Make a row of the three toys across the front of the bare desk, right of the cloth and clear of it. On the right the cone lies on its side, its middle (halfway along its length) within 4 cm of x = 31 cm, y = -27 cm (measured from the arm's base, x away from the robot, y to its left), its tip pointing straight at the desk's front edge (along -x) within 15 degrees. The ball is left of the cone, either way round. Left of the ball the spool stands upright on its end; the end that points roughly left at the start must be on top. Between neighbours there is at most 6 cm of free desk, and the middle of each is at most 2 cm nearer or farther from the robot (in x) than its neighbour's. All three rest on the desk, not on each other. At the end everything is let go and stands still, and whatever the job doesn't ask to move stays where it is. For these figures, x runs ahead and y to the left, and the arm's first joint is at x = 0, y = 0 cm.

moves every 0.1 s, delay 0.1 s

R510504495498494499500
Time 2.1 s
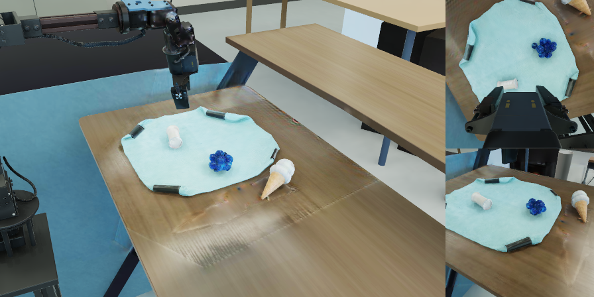C532 R481587435509597521500479598048

R519508489496488499500
R528512484495486499500
R533515482494485499500
R521511487496492500500
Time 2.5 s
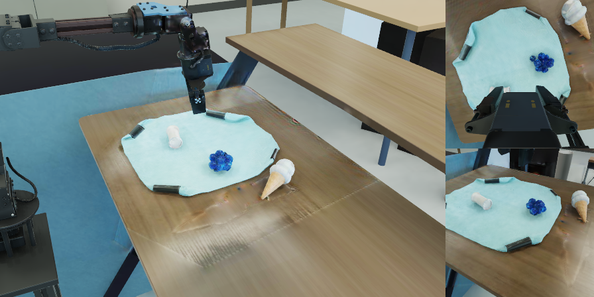C532 R490589433510597520480482596048

R520512486496491500500
R526512483494485499500
R519510486495491500500
R520512485495491500500
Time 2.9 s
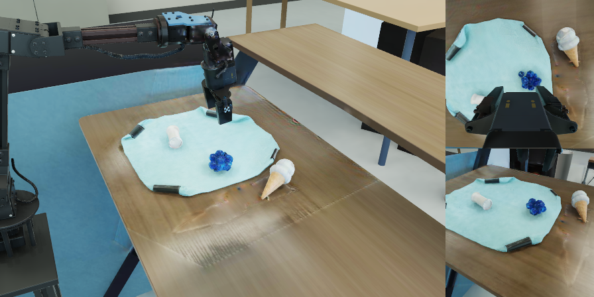C532 R499593428510598517464488593048

R526512483494485499500
R519510486495491500500
R520513484495492500500
R525512484494485499500
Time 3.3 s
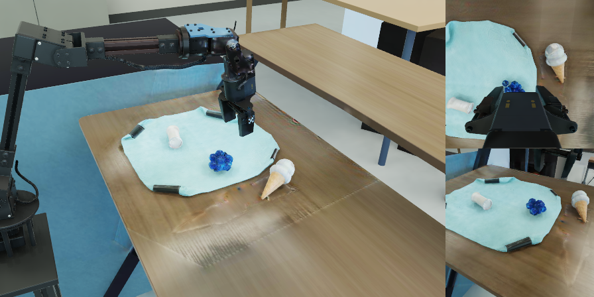C532 R508597424511599513449494586048

R519510487496490500500
R517512486496493501500
R518511486495490500500
R518511487496491500500
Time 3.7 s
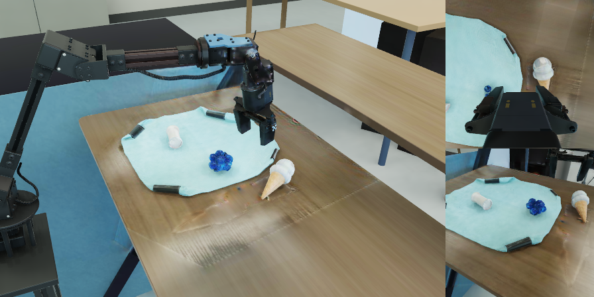C532 R516600420512599510436500577048

R513510489497494501500
R510508490496494501500
R508508491496494501500
R507507493497495500500
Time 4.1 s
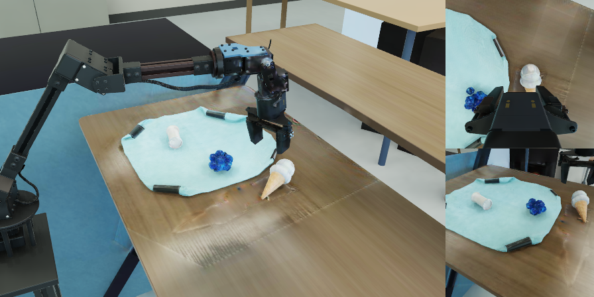C532 R522603417512599508428504569048

R506506493497496501500
R506504493498496500500
R505505493498496500500
R505504493497496500500
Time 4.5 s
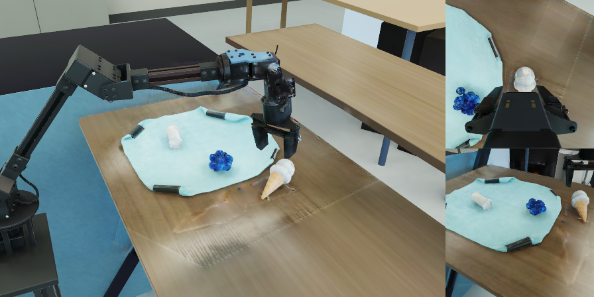C532 R525605416512599506424505565048

R505504494497496500500
R502503495
R500502496
R499500497
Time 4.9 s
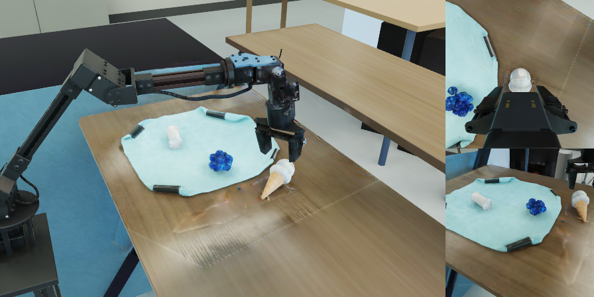C532 R527606415513599505422507562048

R499500497
R499500496
R499500496
R499500498
hold
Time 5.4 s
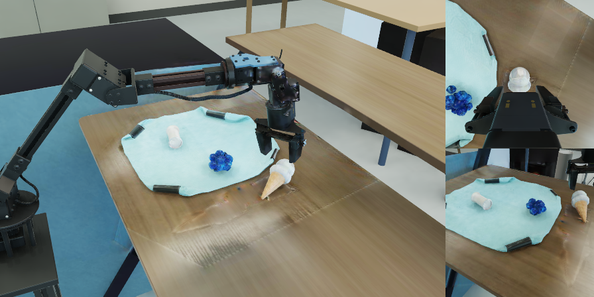C532 R527606414513599505421508561048

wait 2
R500511504
R500522507
R501529507
R501532506
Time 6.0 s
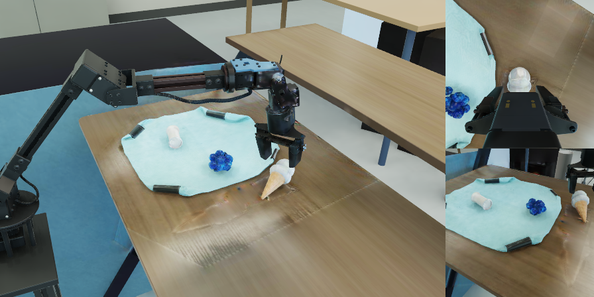C532 R527609414513599504421508561048

R501527505
R500522504
R500513503500500500460
R499506503500500500460
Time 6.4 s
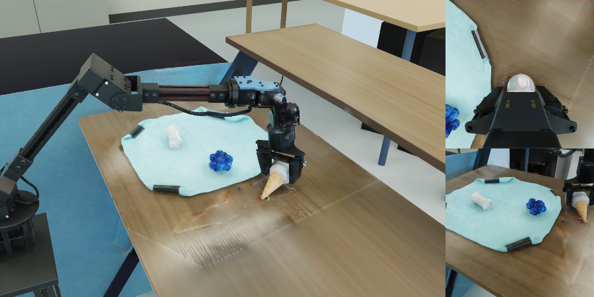C532 R528618415512599504421507561046

R500503504501500500460
R499504504500500501460
R499503503500500500460
R499494504
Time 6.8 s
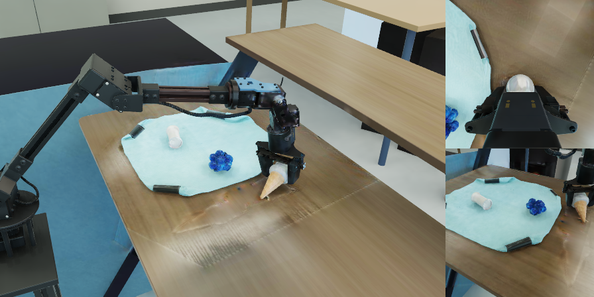C532 R528618415512599504421507561043

R500481503
R499472498
R498467492
R499477493
R501485496
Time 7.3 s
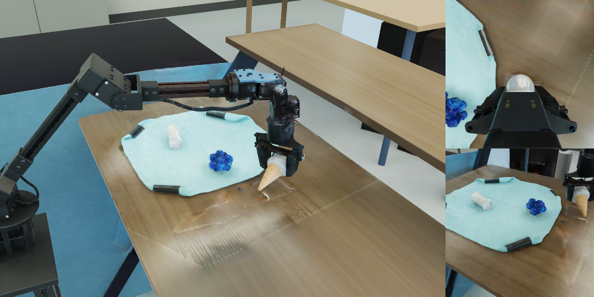C532 R527613415510599503421506561043

R501491497
R500493498
R500493499
R500493499
R500495499
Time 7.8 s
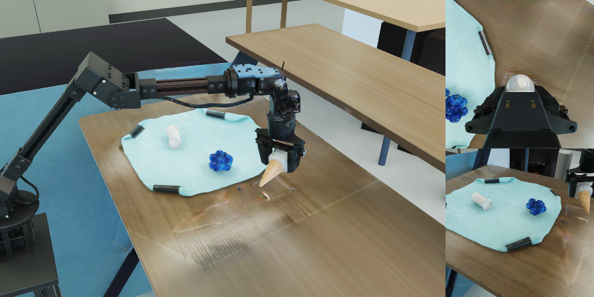C532 R527611414511599504421506561043

R501496499
R500498499
hold
hold
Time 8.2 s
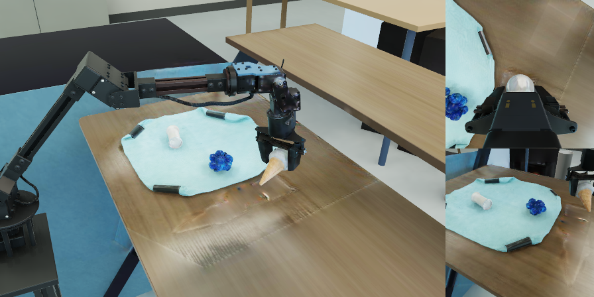C532 R527610414512599504421507561043

hold
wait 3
R497500487500502501490
R493500475500505500490
R491499464500507499490
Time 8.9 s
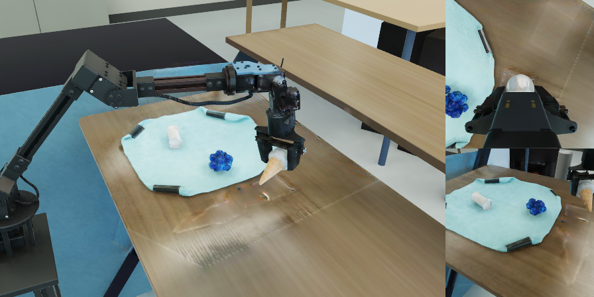C532 R525609410510599503423506563043

R492498460500508499490
R492496460500508499490
R495497474501505499490
R494499474501505499490
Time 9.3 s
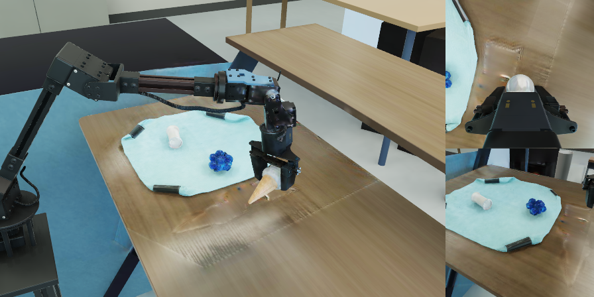C532 R522609397510599501429506570043

R492500469500506499490
R490500465500507499490
R494499473500506499490
R494499472501506499490
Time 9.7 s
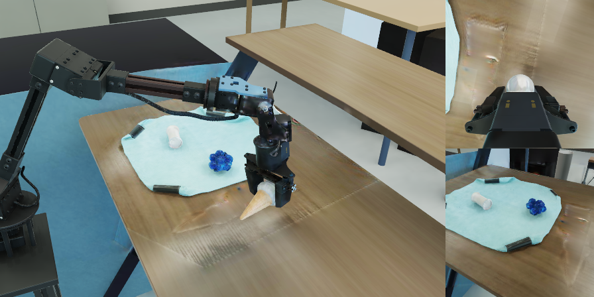C532 R519608386510599501434507575043

R492500468501506499490
R490500464500507499490
R493499472500506499490
R494506474500507499490
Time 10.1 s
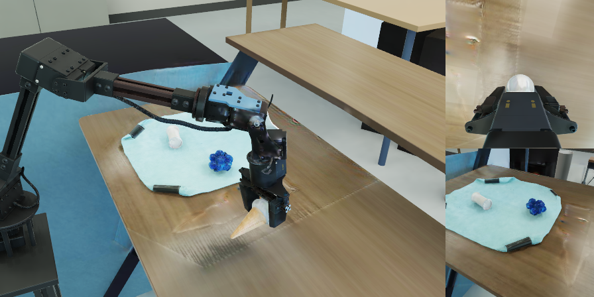C532 R516608374511599500440506580043

R494512475500508499490
R493514477501507500490
R495511480501506500490
R497513489500504500490
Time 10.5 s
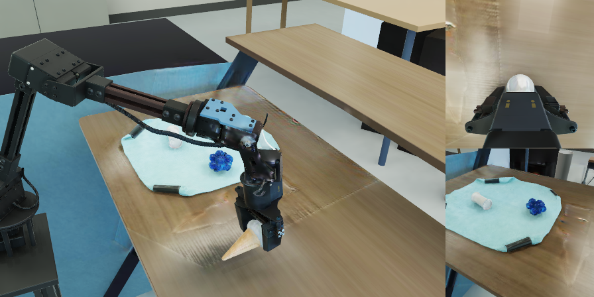C532 R513611366511599499447507584043

R499516496500503500490
R500516500
R500514500
R500514500501501501490
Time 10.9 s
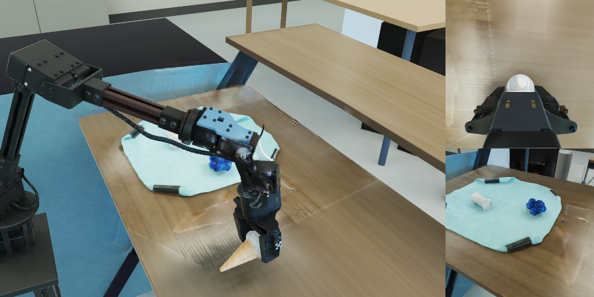C532 R513613363513599498449508586043

R500512500
R500511500
R500513500
R500514500
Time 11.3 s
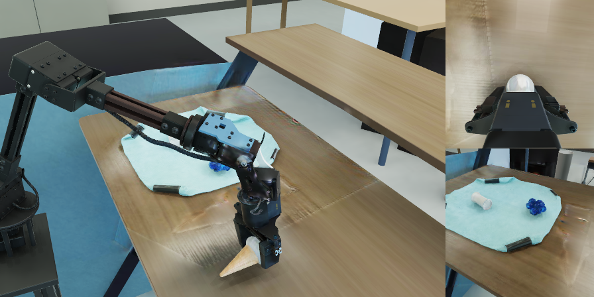C532 R513616363513599498449508586043

R499511501500501500514
R499508501500501500505
R500506501501501501505
R500504501
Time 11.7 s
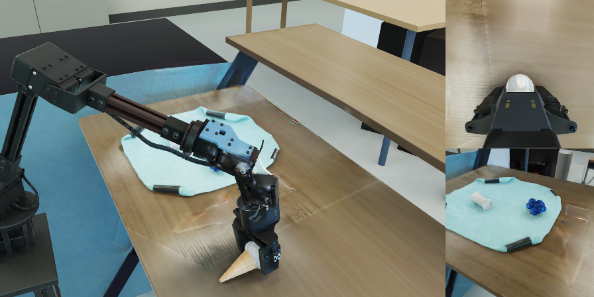C532 R513618363512599498449508586047

R500504501
R500503501
R500503501
R501502500
hold
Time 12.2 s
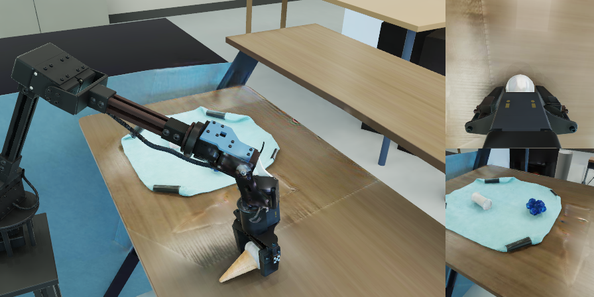C532 R513619363512599499450507586047

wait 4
R499492500
R498485501
R497474500
R497465500
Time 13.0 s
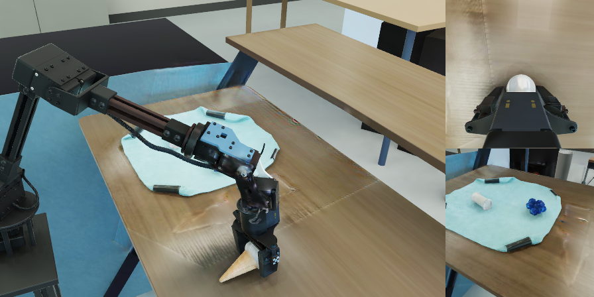C532 R512619364510599499450506586047

R496461517499496499500
R494464534499493500500
R494476542499492501500
R495486545499492501500
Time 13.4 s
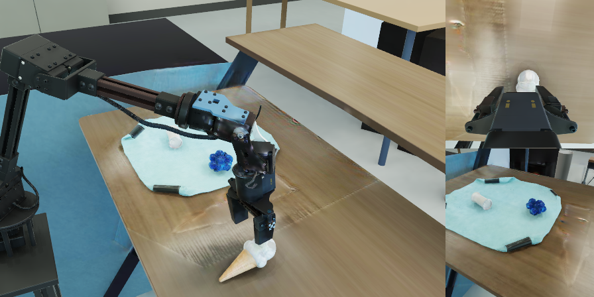C532 R511607370510600500447505585047

R494491542499492501500
R494495530499494502500
R493496529499494502500
R492496534499494502500
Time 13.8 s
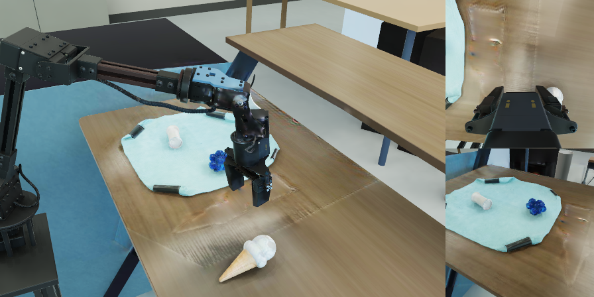C532 R510604386509600501440504580047

R492496539499493502500
R493496530499493502500
R493497530499494502500
R492496533498494502500
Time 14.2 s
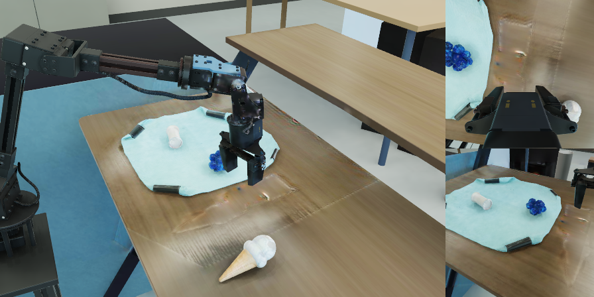C532 R508604397507600502436503576047

R492496538499493502500
R494496531499493502500
R494496530499494501500
R495496534499494501500
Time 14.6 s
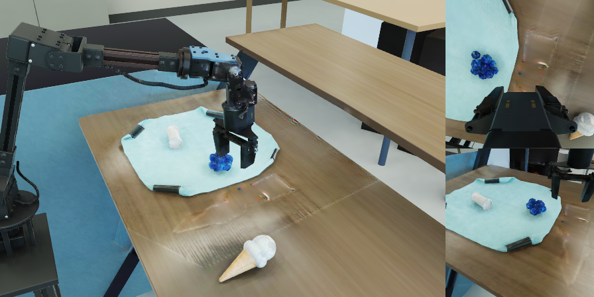C532 R506604409504600503431501572047

R494497534499494501500
R495499530499494501500
R495502523498495502500
R497503518498496502500
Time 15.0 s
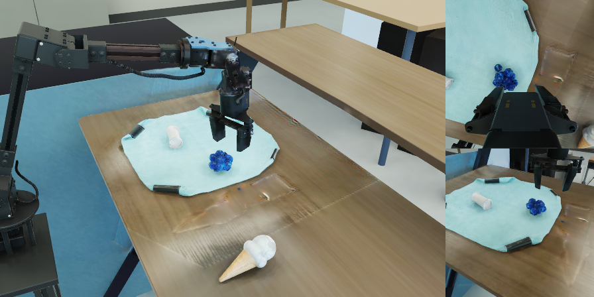C532 R504603421503600503427500568047

R497504515498496502500
R497503512499497501500
R497502510
R498501508499498500500
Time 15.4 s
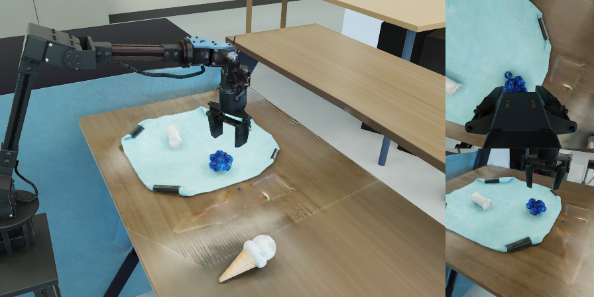C532 R503604426501600503425499566047

R498501508499497500500
R499502509
R499501509499498500500
R499500506
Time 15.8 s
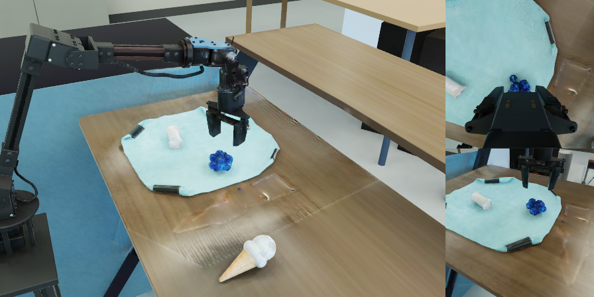C532 R502606429500600503424498564047

R500499503
R500498501
hold
hold
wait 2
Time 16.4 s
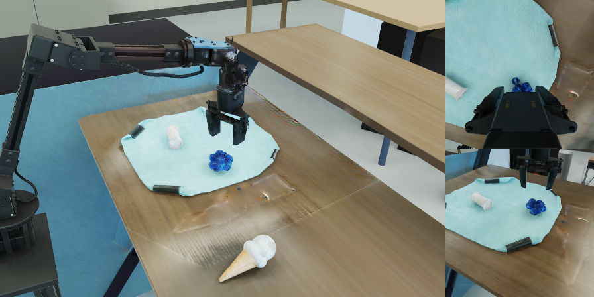C532 R502606430500600503423499564047

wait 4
R500511500
R499524499
R499530499
R498533499
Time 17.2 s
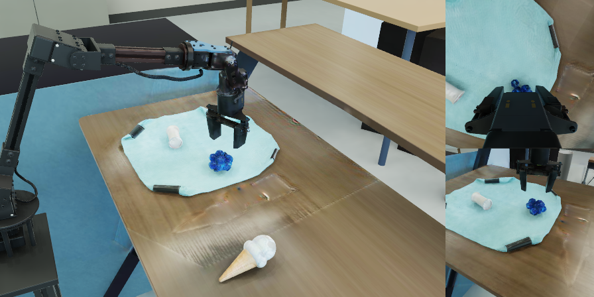C532 R503609430501600502423499564047

R498527499
R498521499
R499512499500500501460
R499507500500499501460
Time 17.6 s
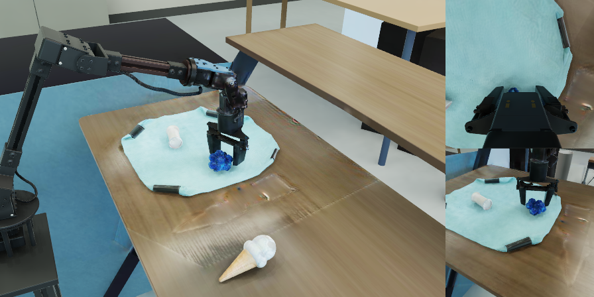C532 R502618430500600502423499564041

R499505500500499501465
R499504500500500500465
R499504500500500500465
R499493500
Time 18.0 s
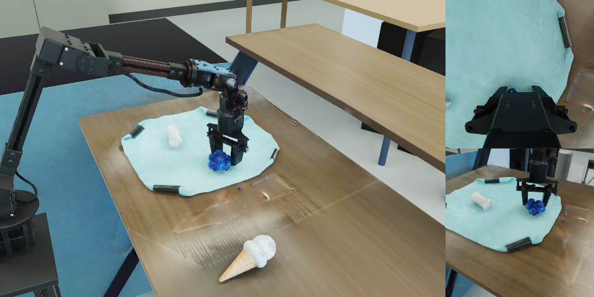C532 R502618430500600502423499564036

R499482500
R500472495
R501466490
R502474493
R503485495
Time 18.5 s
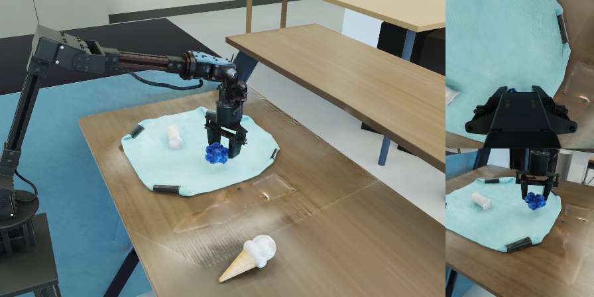C532 R501612429498600501423498564036

R501493497
R501494498
R501494498
R501494498
R501495498
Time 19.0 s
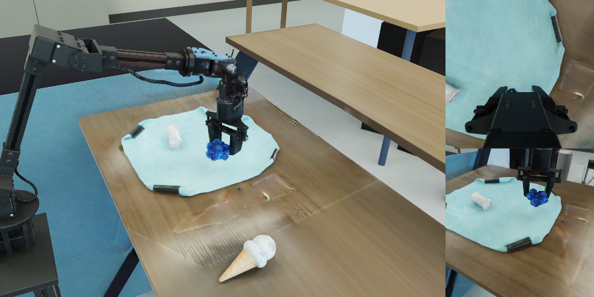C532 R502611428499600501423498564036

R501496499
hold
hold
hold
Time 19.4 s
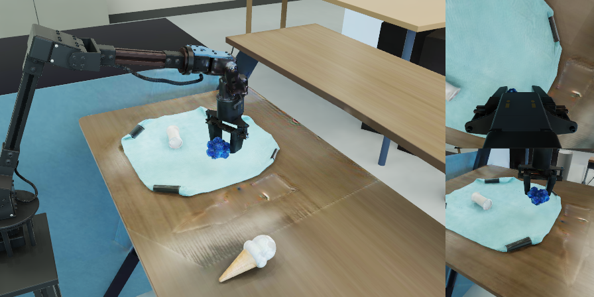C532 R502610428499600501423499564036

hold
R500500488500497500490
R500500477500494501490
R501499466500493500490
R500501460500493500490
R499501462501494500490
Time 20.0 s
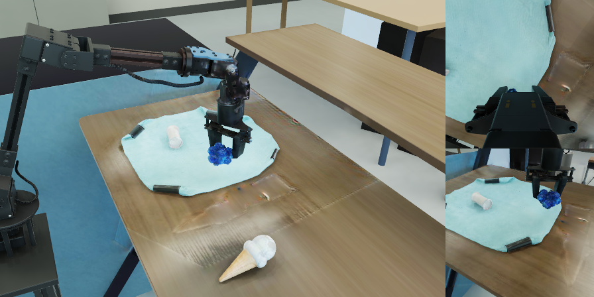C532 R502608417498600500415498553036

R500500462501494500490
R500500461500493499490
R500501461500494499490
R500502460501494500490
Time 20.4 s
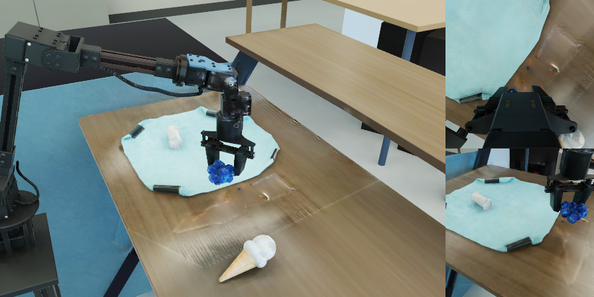C532 R502608405499600500409499542036

R500503460501493500490
R499504460501493500490
R499512468501493499490
R500518476501494499490
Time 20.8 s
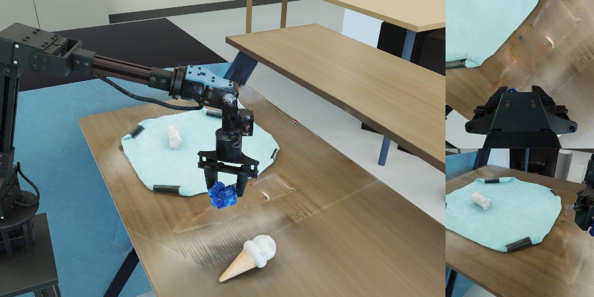C532 R503609388500600500404500527036

R498520483501494501490
R499517488501495501490
R499518494
R499518498501499501490
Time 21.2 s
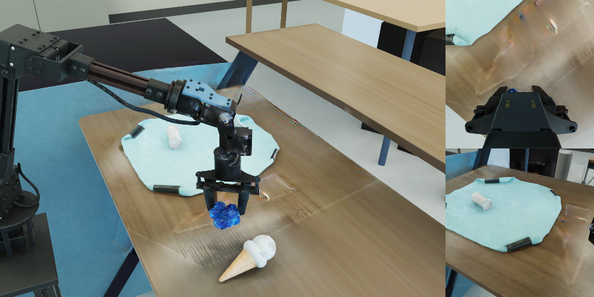C532 R503612383501600500402501519036

R498517501
R499515501
R499515501501499501490
R499515501
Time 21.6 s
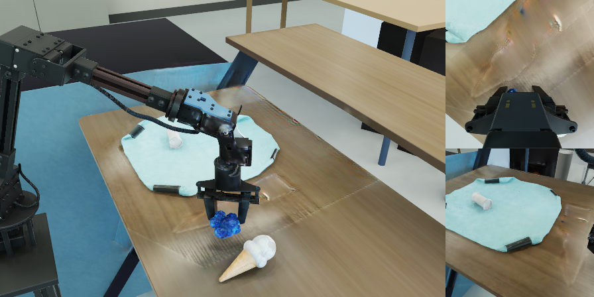C532 R503616383501600500402501517036

R498515501
R498513501
R498510501501501501514
R499507502501501501513
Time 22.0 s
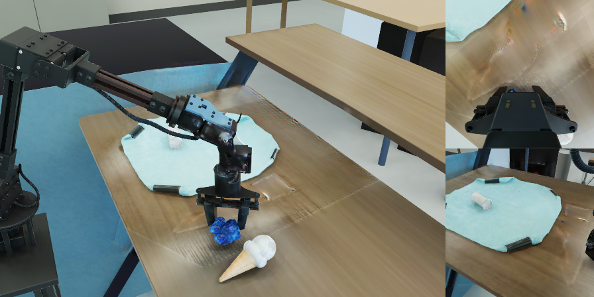C532 R503618383501600499401501517036

R499507502501500501511
R499507501
R499506501
R499505501
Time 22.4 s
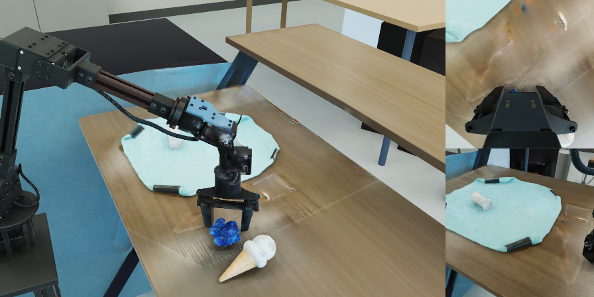C532 R503619383501600500401501517047

R500503500
R500502501
hold
hold
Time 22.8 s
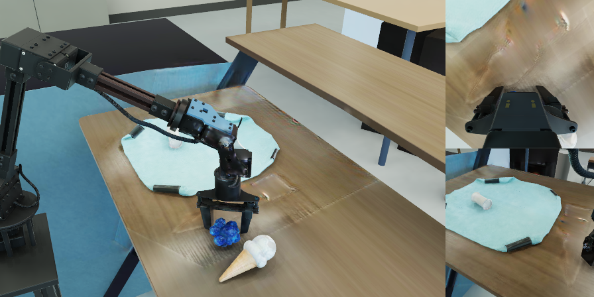C532 R503620383500600500401500517047

hold
R500493500
R500484500
R500473500
R500466500
R497459512493497497500
R492459526487494497500
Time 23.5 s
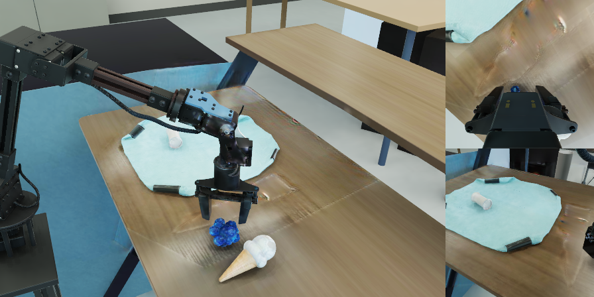C532 R501614383498600500401498516047

R489471537487492497500
R488482542489492498500
R486488541490493499500
R488493528493494500500
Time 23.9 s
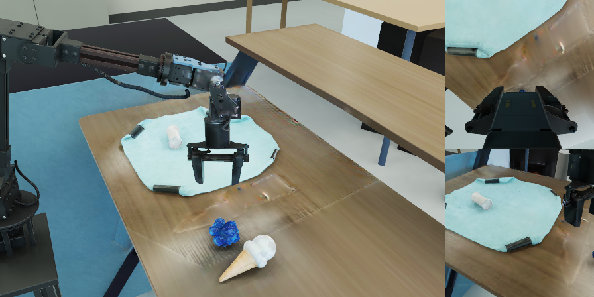C532 R498604397501598482400503509047

R488495527493494500500
R486495530491495500500
R484495537490493500500
R488495529493494499500
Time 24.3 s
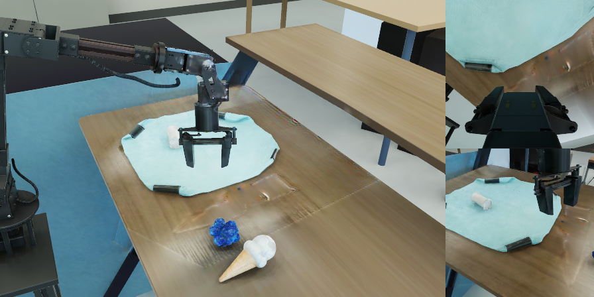C532 R493604408502596472400503502047

R488496528493495500500
R486495530491496500500
R485496536490493499500
R490496528493494499500
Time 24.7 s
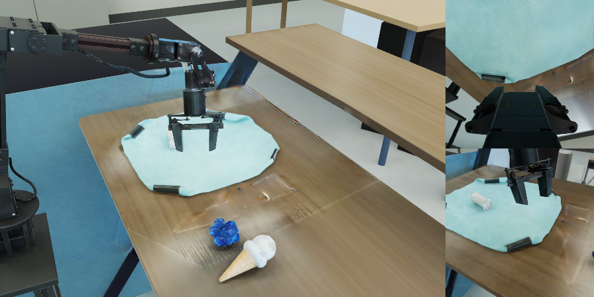C532 R488603417504593464400503498047

R490497529493495500500
R489496531491496499500
R486497537490494499500
R489498528493494499500
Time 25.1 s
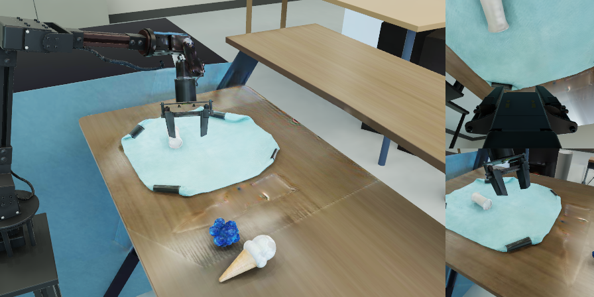C532 R483602430506588453400502491047

R490498528493495499500
R489498530491496499500
R488499532492495499500
R489500528493495499500
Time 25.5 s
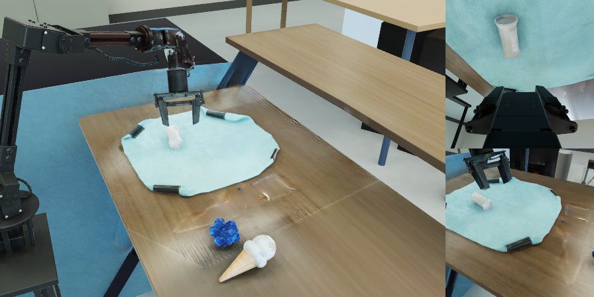C532 R480602438508584447401501486047

R492500522494497498500
R493502517494498498500
R494502514495498499500
R495501512496498499500
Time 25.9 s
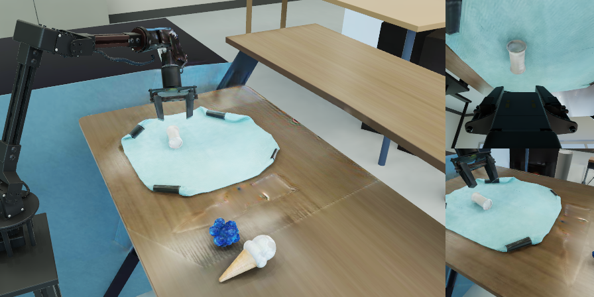C532 R477603446511580441402499481047

R496500510496499498500
R497499508497499498500
R497500508497499499500
R497499508497499499500
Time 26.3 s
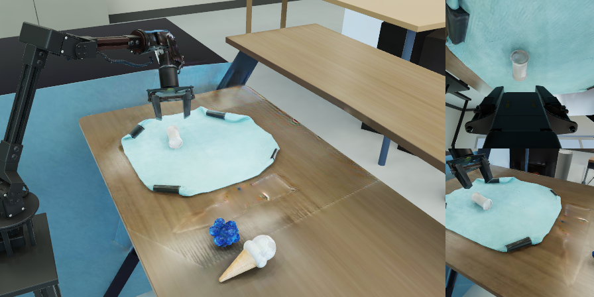C532 R475605450512577438402498479047

R497499508497499498500
R498498505
R499498503
R500496501
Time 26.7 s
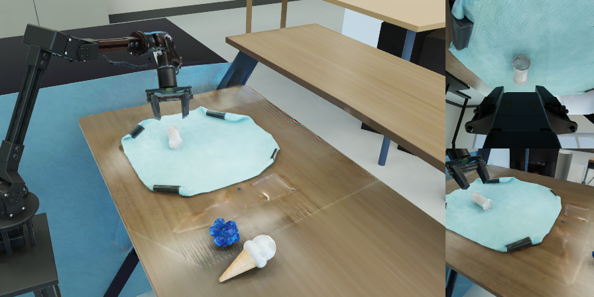C532 R474606452513576437403498477047

R500496500
R500497501
R500498501
hold
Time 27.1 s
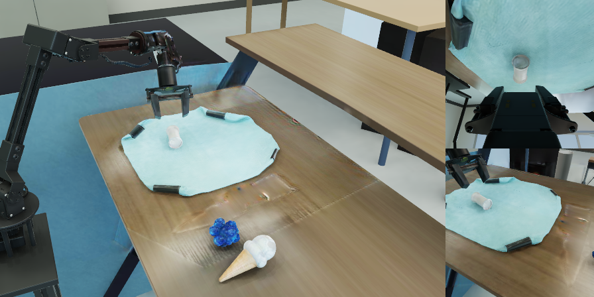C532 R474605452514576436403499478047

hold
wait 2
R501512497
R501523494
R502530493
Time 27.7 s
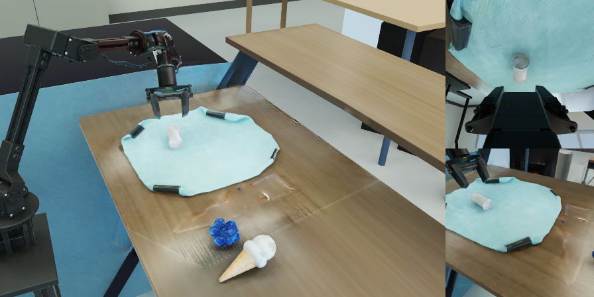C532 R474607452515575436402500478047

R501532494
R501526495
R501521494
R501513496500501501460
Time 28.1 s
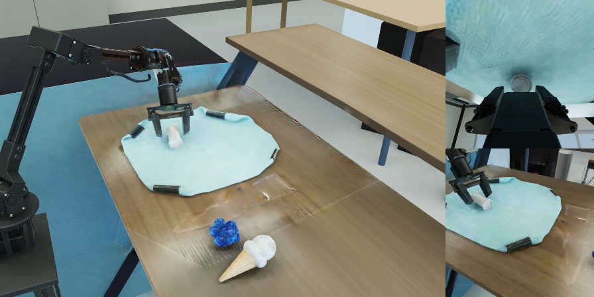C532 R475616451515575435403500477047

R501506497500501501460
R501504498501500501466
R501504497501500501473
R501503498501500501473
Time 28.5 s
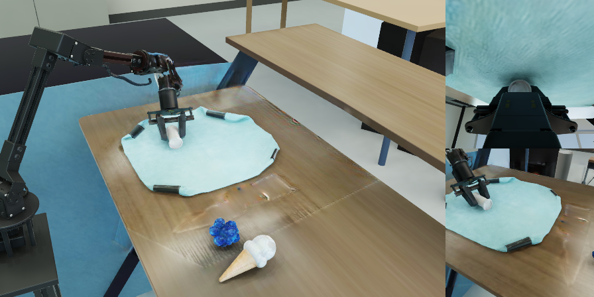C532 R475617450515574435403500478028

R501503498501500501473
R501492498
R500480498
R501472494
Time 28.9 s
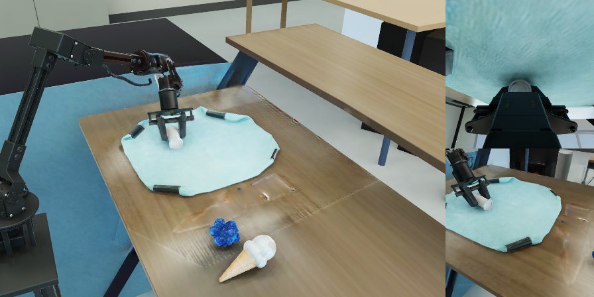C532 R475617450515574435403500478028

R503466490
R503475493
R502487497
R501493500
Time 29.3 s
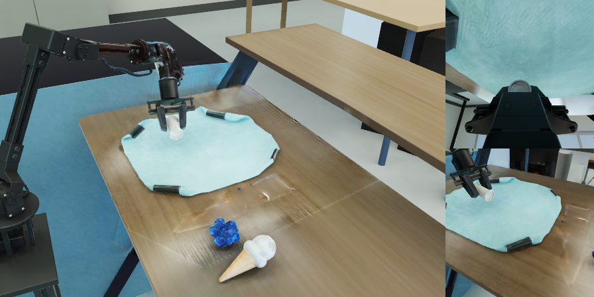C532 R476610447514575436402499478028

R500494501
R500494500
R500494500
R500495501
R500497501
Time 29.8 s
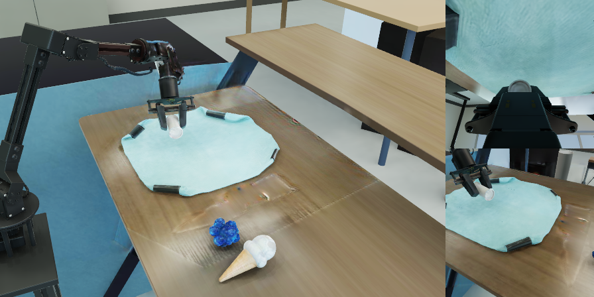C532 R476609447514575436402499479028

hold
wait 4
R503501490507500502490
R507500480515500503490
R510499473520502504490
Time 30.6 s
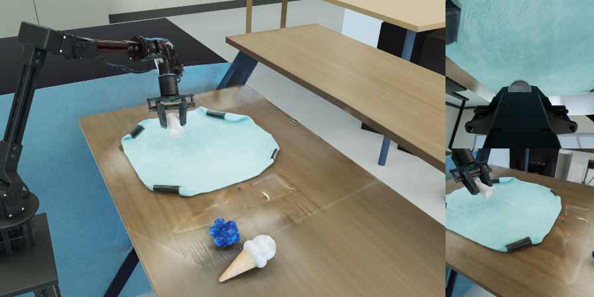C532 R476608446514579440403500477028

R511499469520503504490
R511499468521503504490
R510499468521504504490
R510499468520504504490
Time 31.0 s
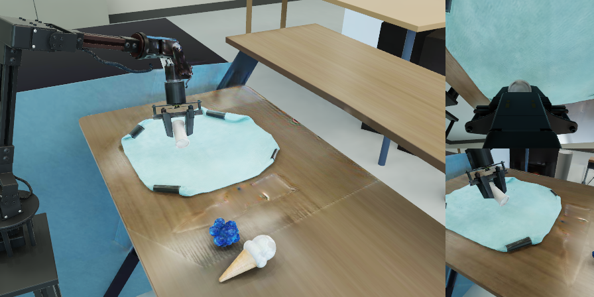C532 R480608436508593464403499477028

R510500468520504504490
R511500468521504504490
R511500467520505504490
R512500466520506503490
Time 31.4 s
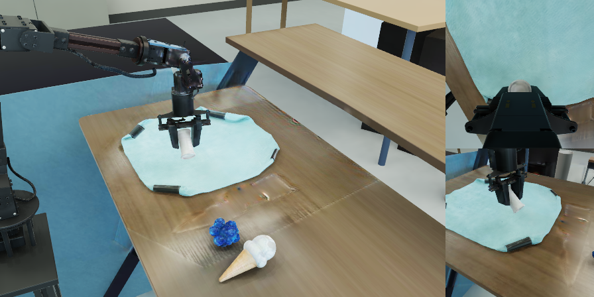C532 R484608426500600493403499476028

R511501467520505504490
R511501467520505504490
R511501466520506504490
R510502465519506505490
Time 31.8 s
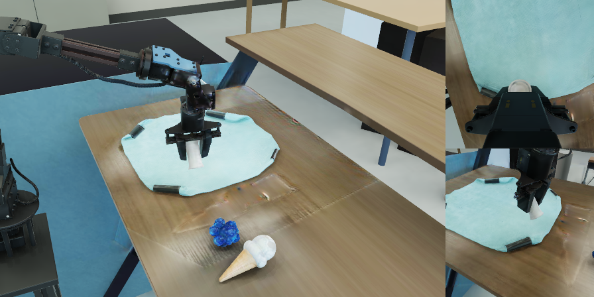C532 R488606415497598522403502476028

R509504466519506507490
R510505467520505507490
R512504467520505507490
R511509470520505507490
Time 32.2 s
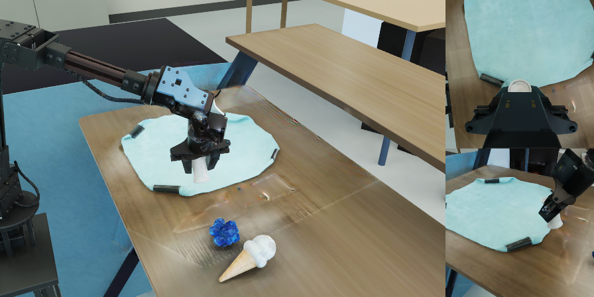C532 R492605403490586551402502478028

R509514475520504506490
R505519483516504506490
R503520491512503505490
R502517496509502504490
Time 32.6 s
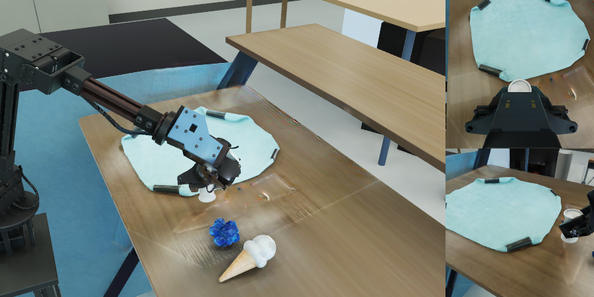C532 R494610397487572568402501480028

R500513498506502503490
R500511499504501502490
R500510500502501502490
R500511500
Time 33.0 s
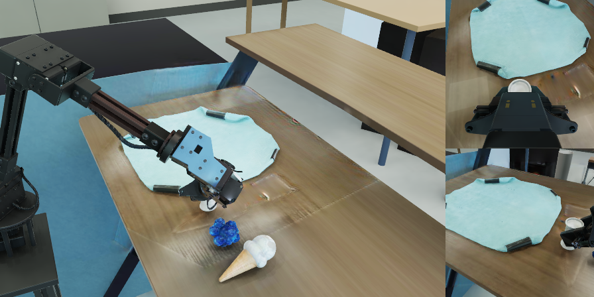C532 R494613396486569571402501480028

R500511500
R500511501
R500510501
R500508500501502501521
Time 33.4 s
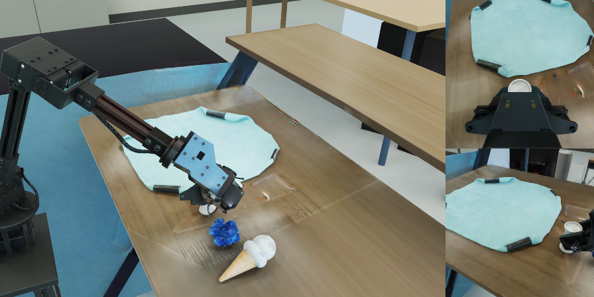C532 R494615396485568572402500479028

R500507501501502501521
R500506501501502501517
R500506501
R500505501
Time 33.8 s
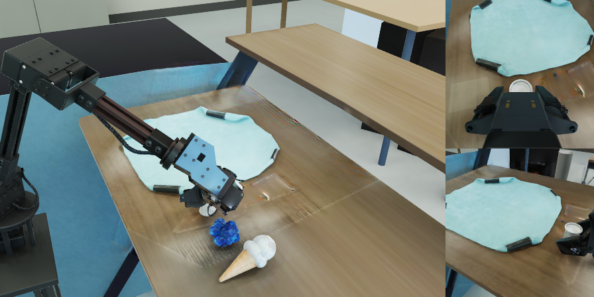C532 R494615396485568572402500479047

R500506501
R499504500
R500502500
hold
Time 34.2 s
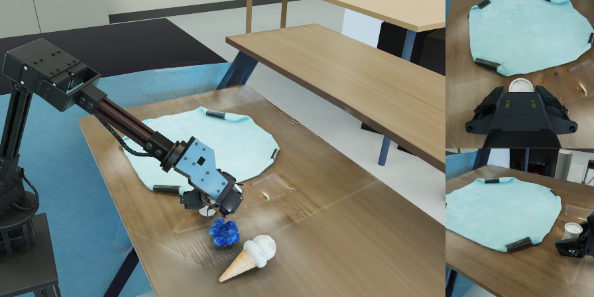C532 R494617396485567572402500480047

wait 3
R500494496
R501486493
R503476489
R503469486
R504464489
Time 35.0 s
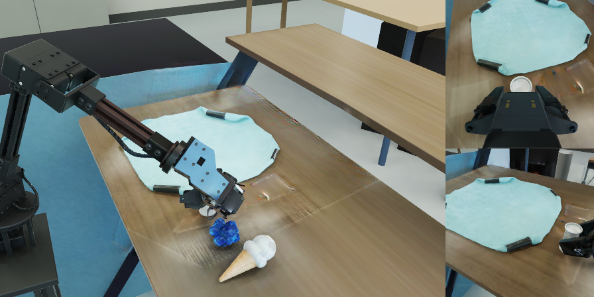C532 R495612393485566574402499481047

R502462492
R501461494
R501460494
R501474496
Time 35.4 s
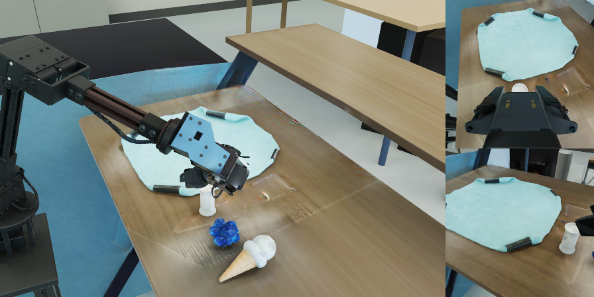C532 R495600391485566574402499481047

R500488498
R499494499
R499494500
R499494500
R499494500
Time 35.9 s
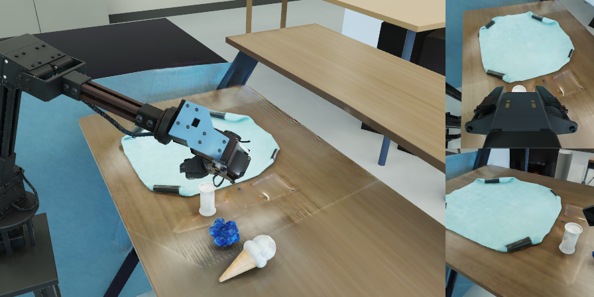C532 R496597390486566573402500481047

R499496500
R500497500
R500499500
hold
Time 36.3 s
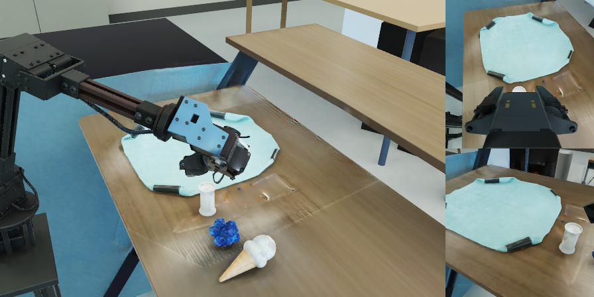C532 R496596390486567573402500481047

hold
hold
hold
hold
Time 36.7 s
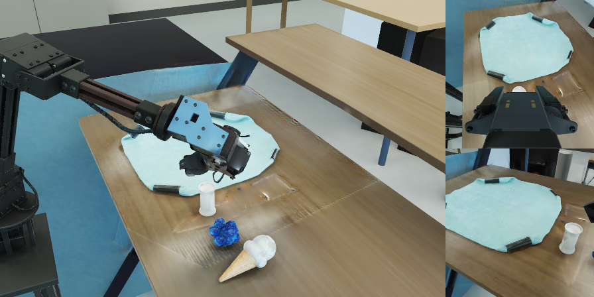C532 R496595390486567573402500481047

hold
hold
hold
hold
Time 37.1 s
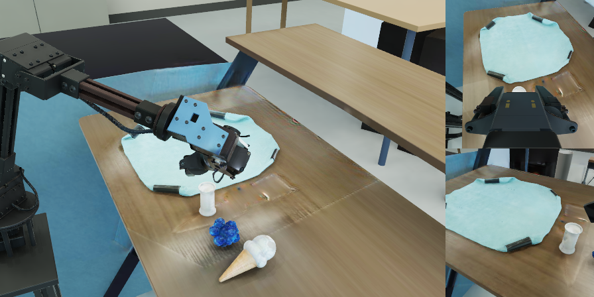C532 R496595390486567573402500481047

hold
hold
hold
hold
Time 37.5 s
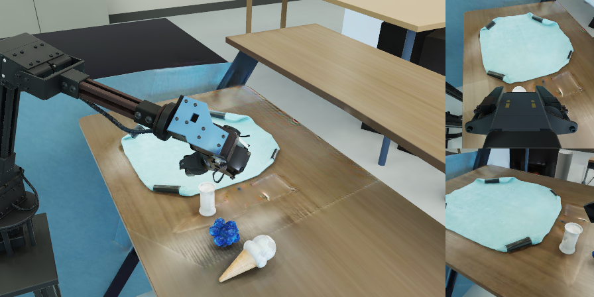C532 R496595390486567573402500481047

done
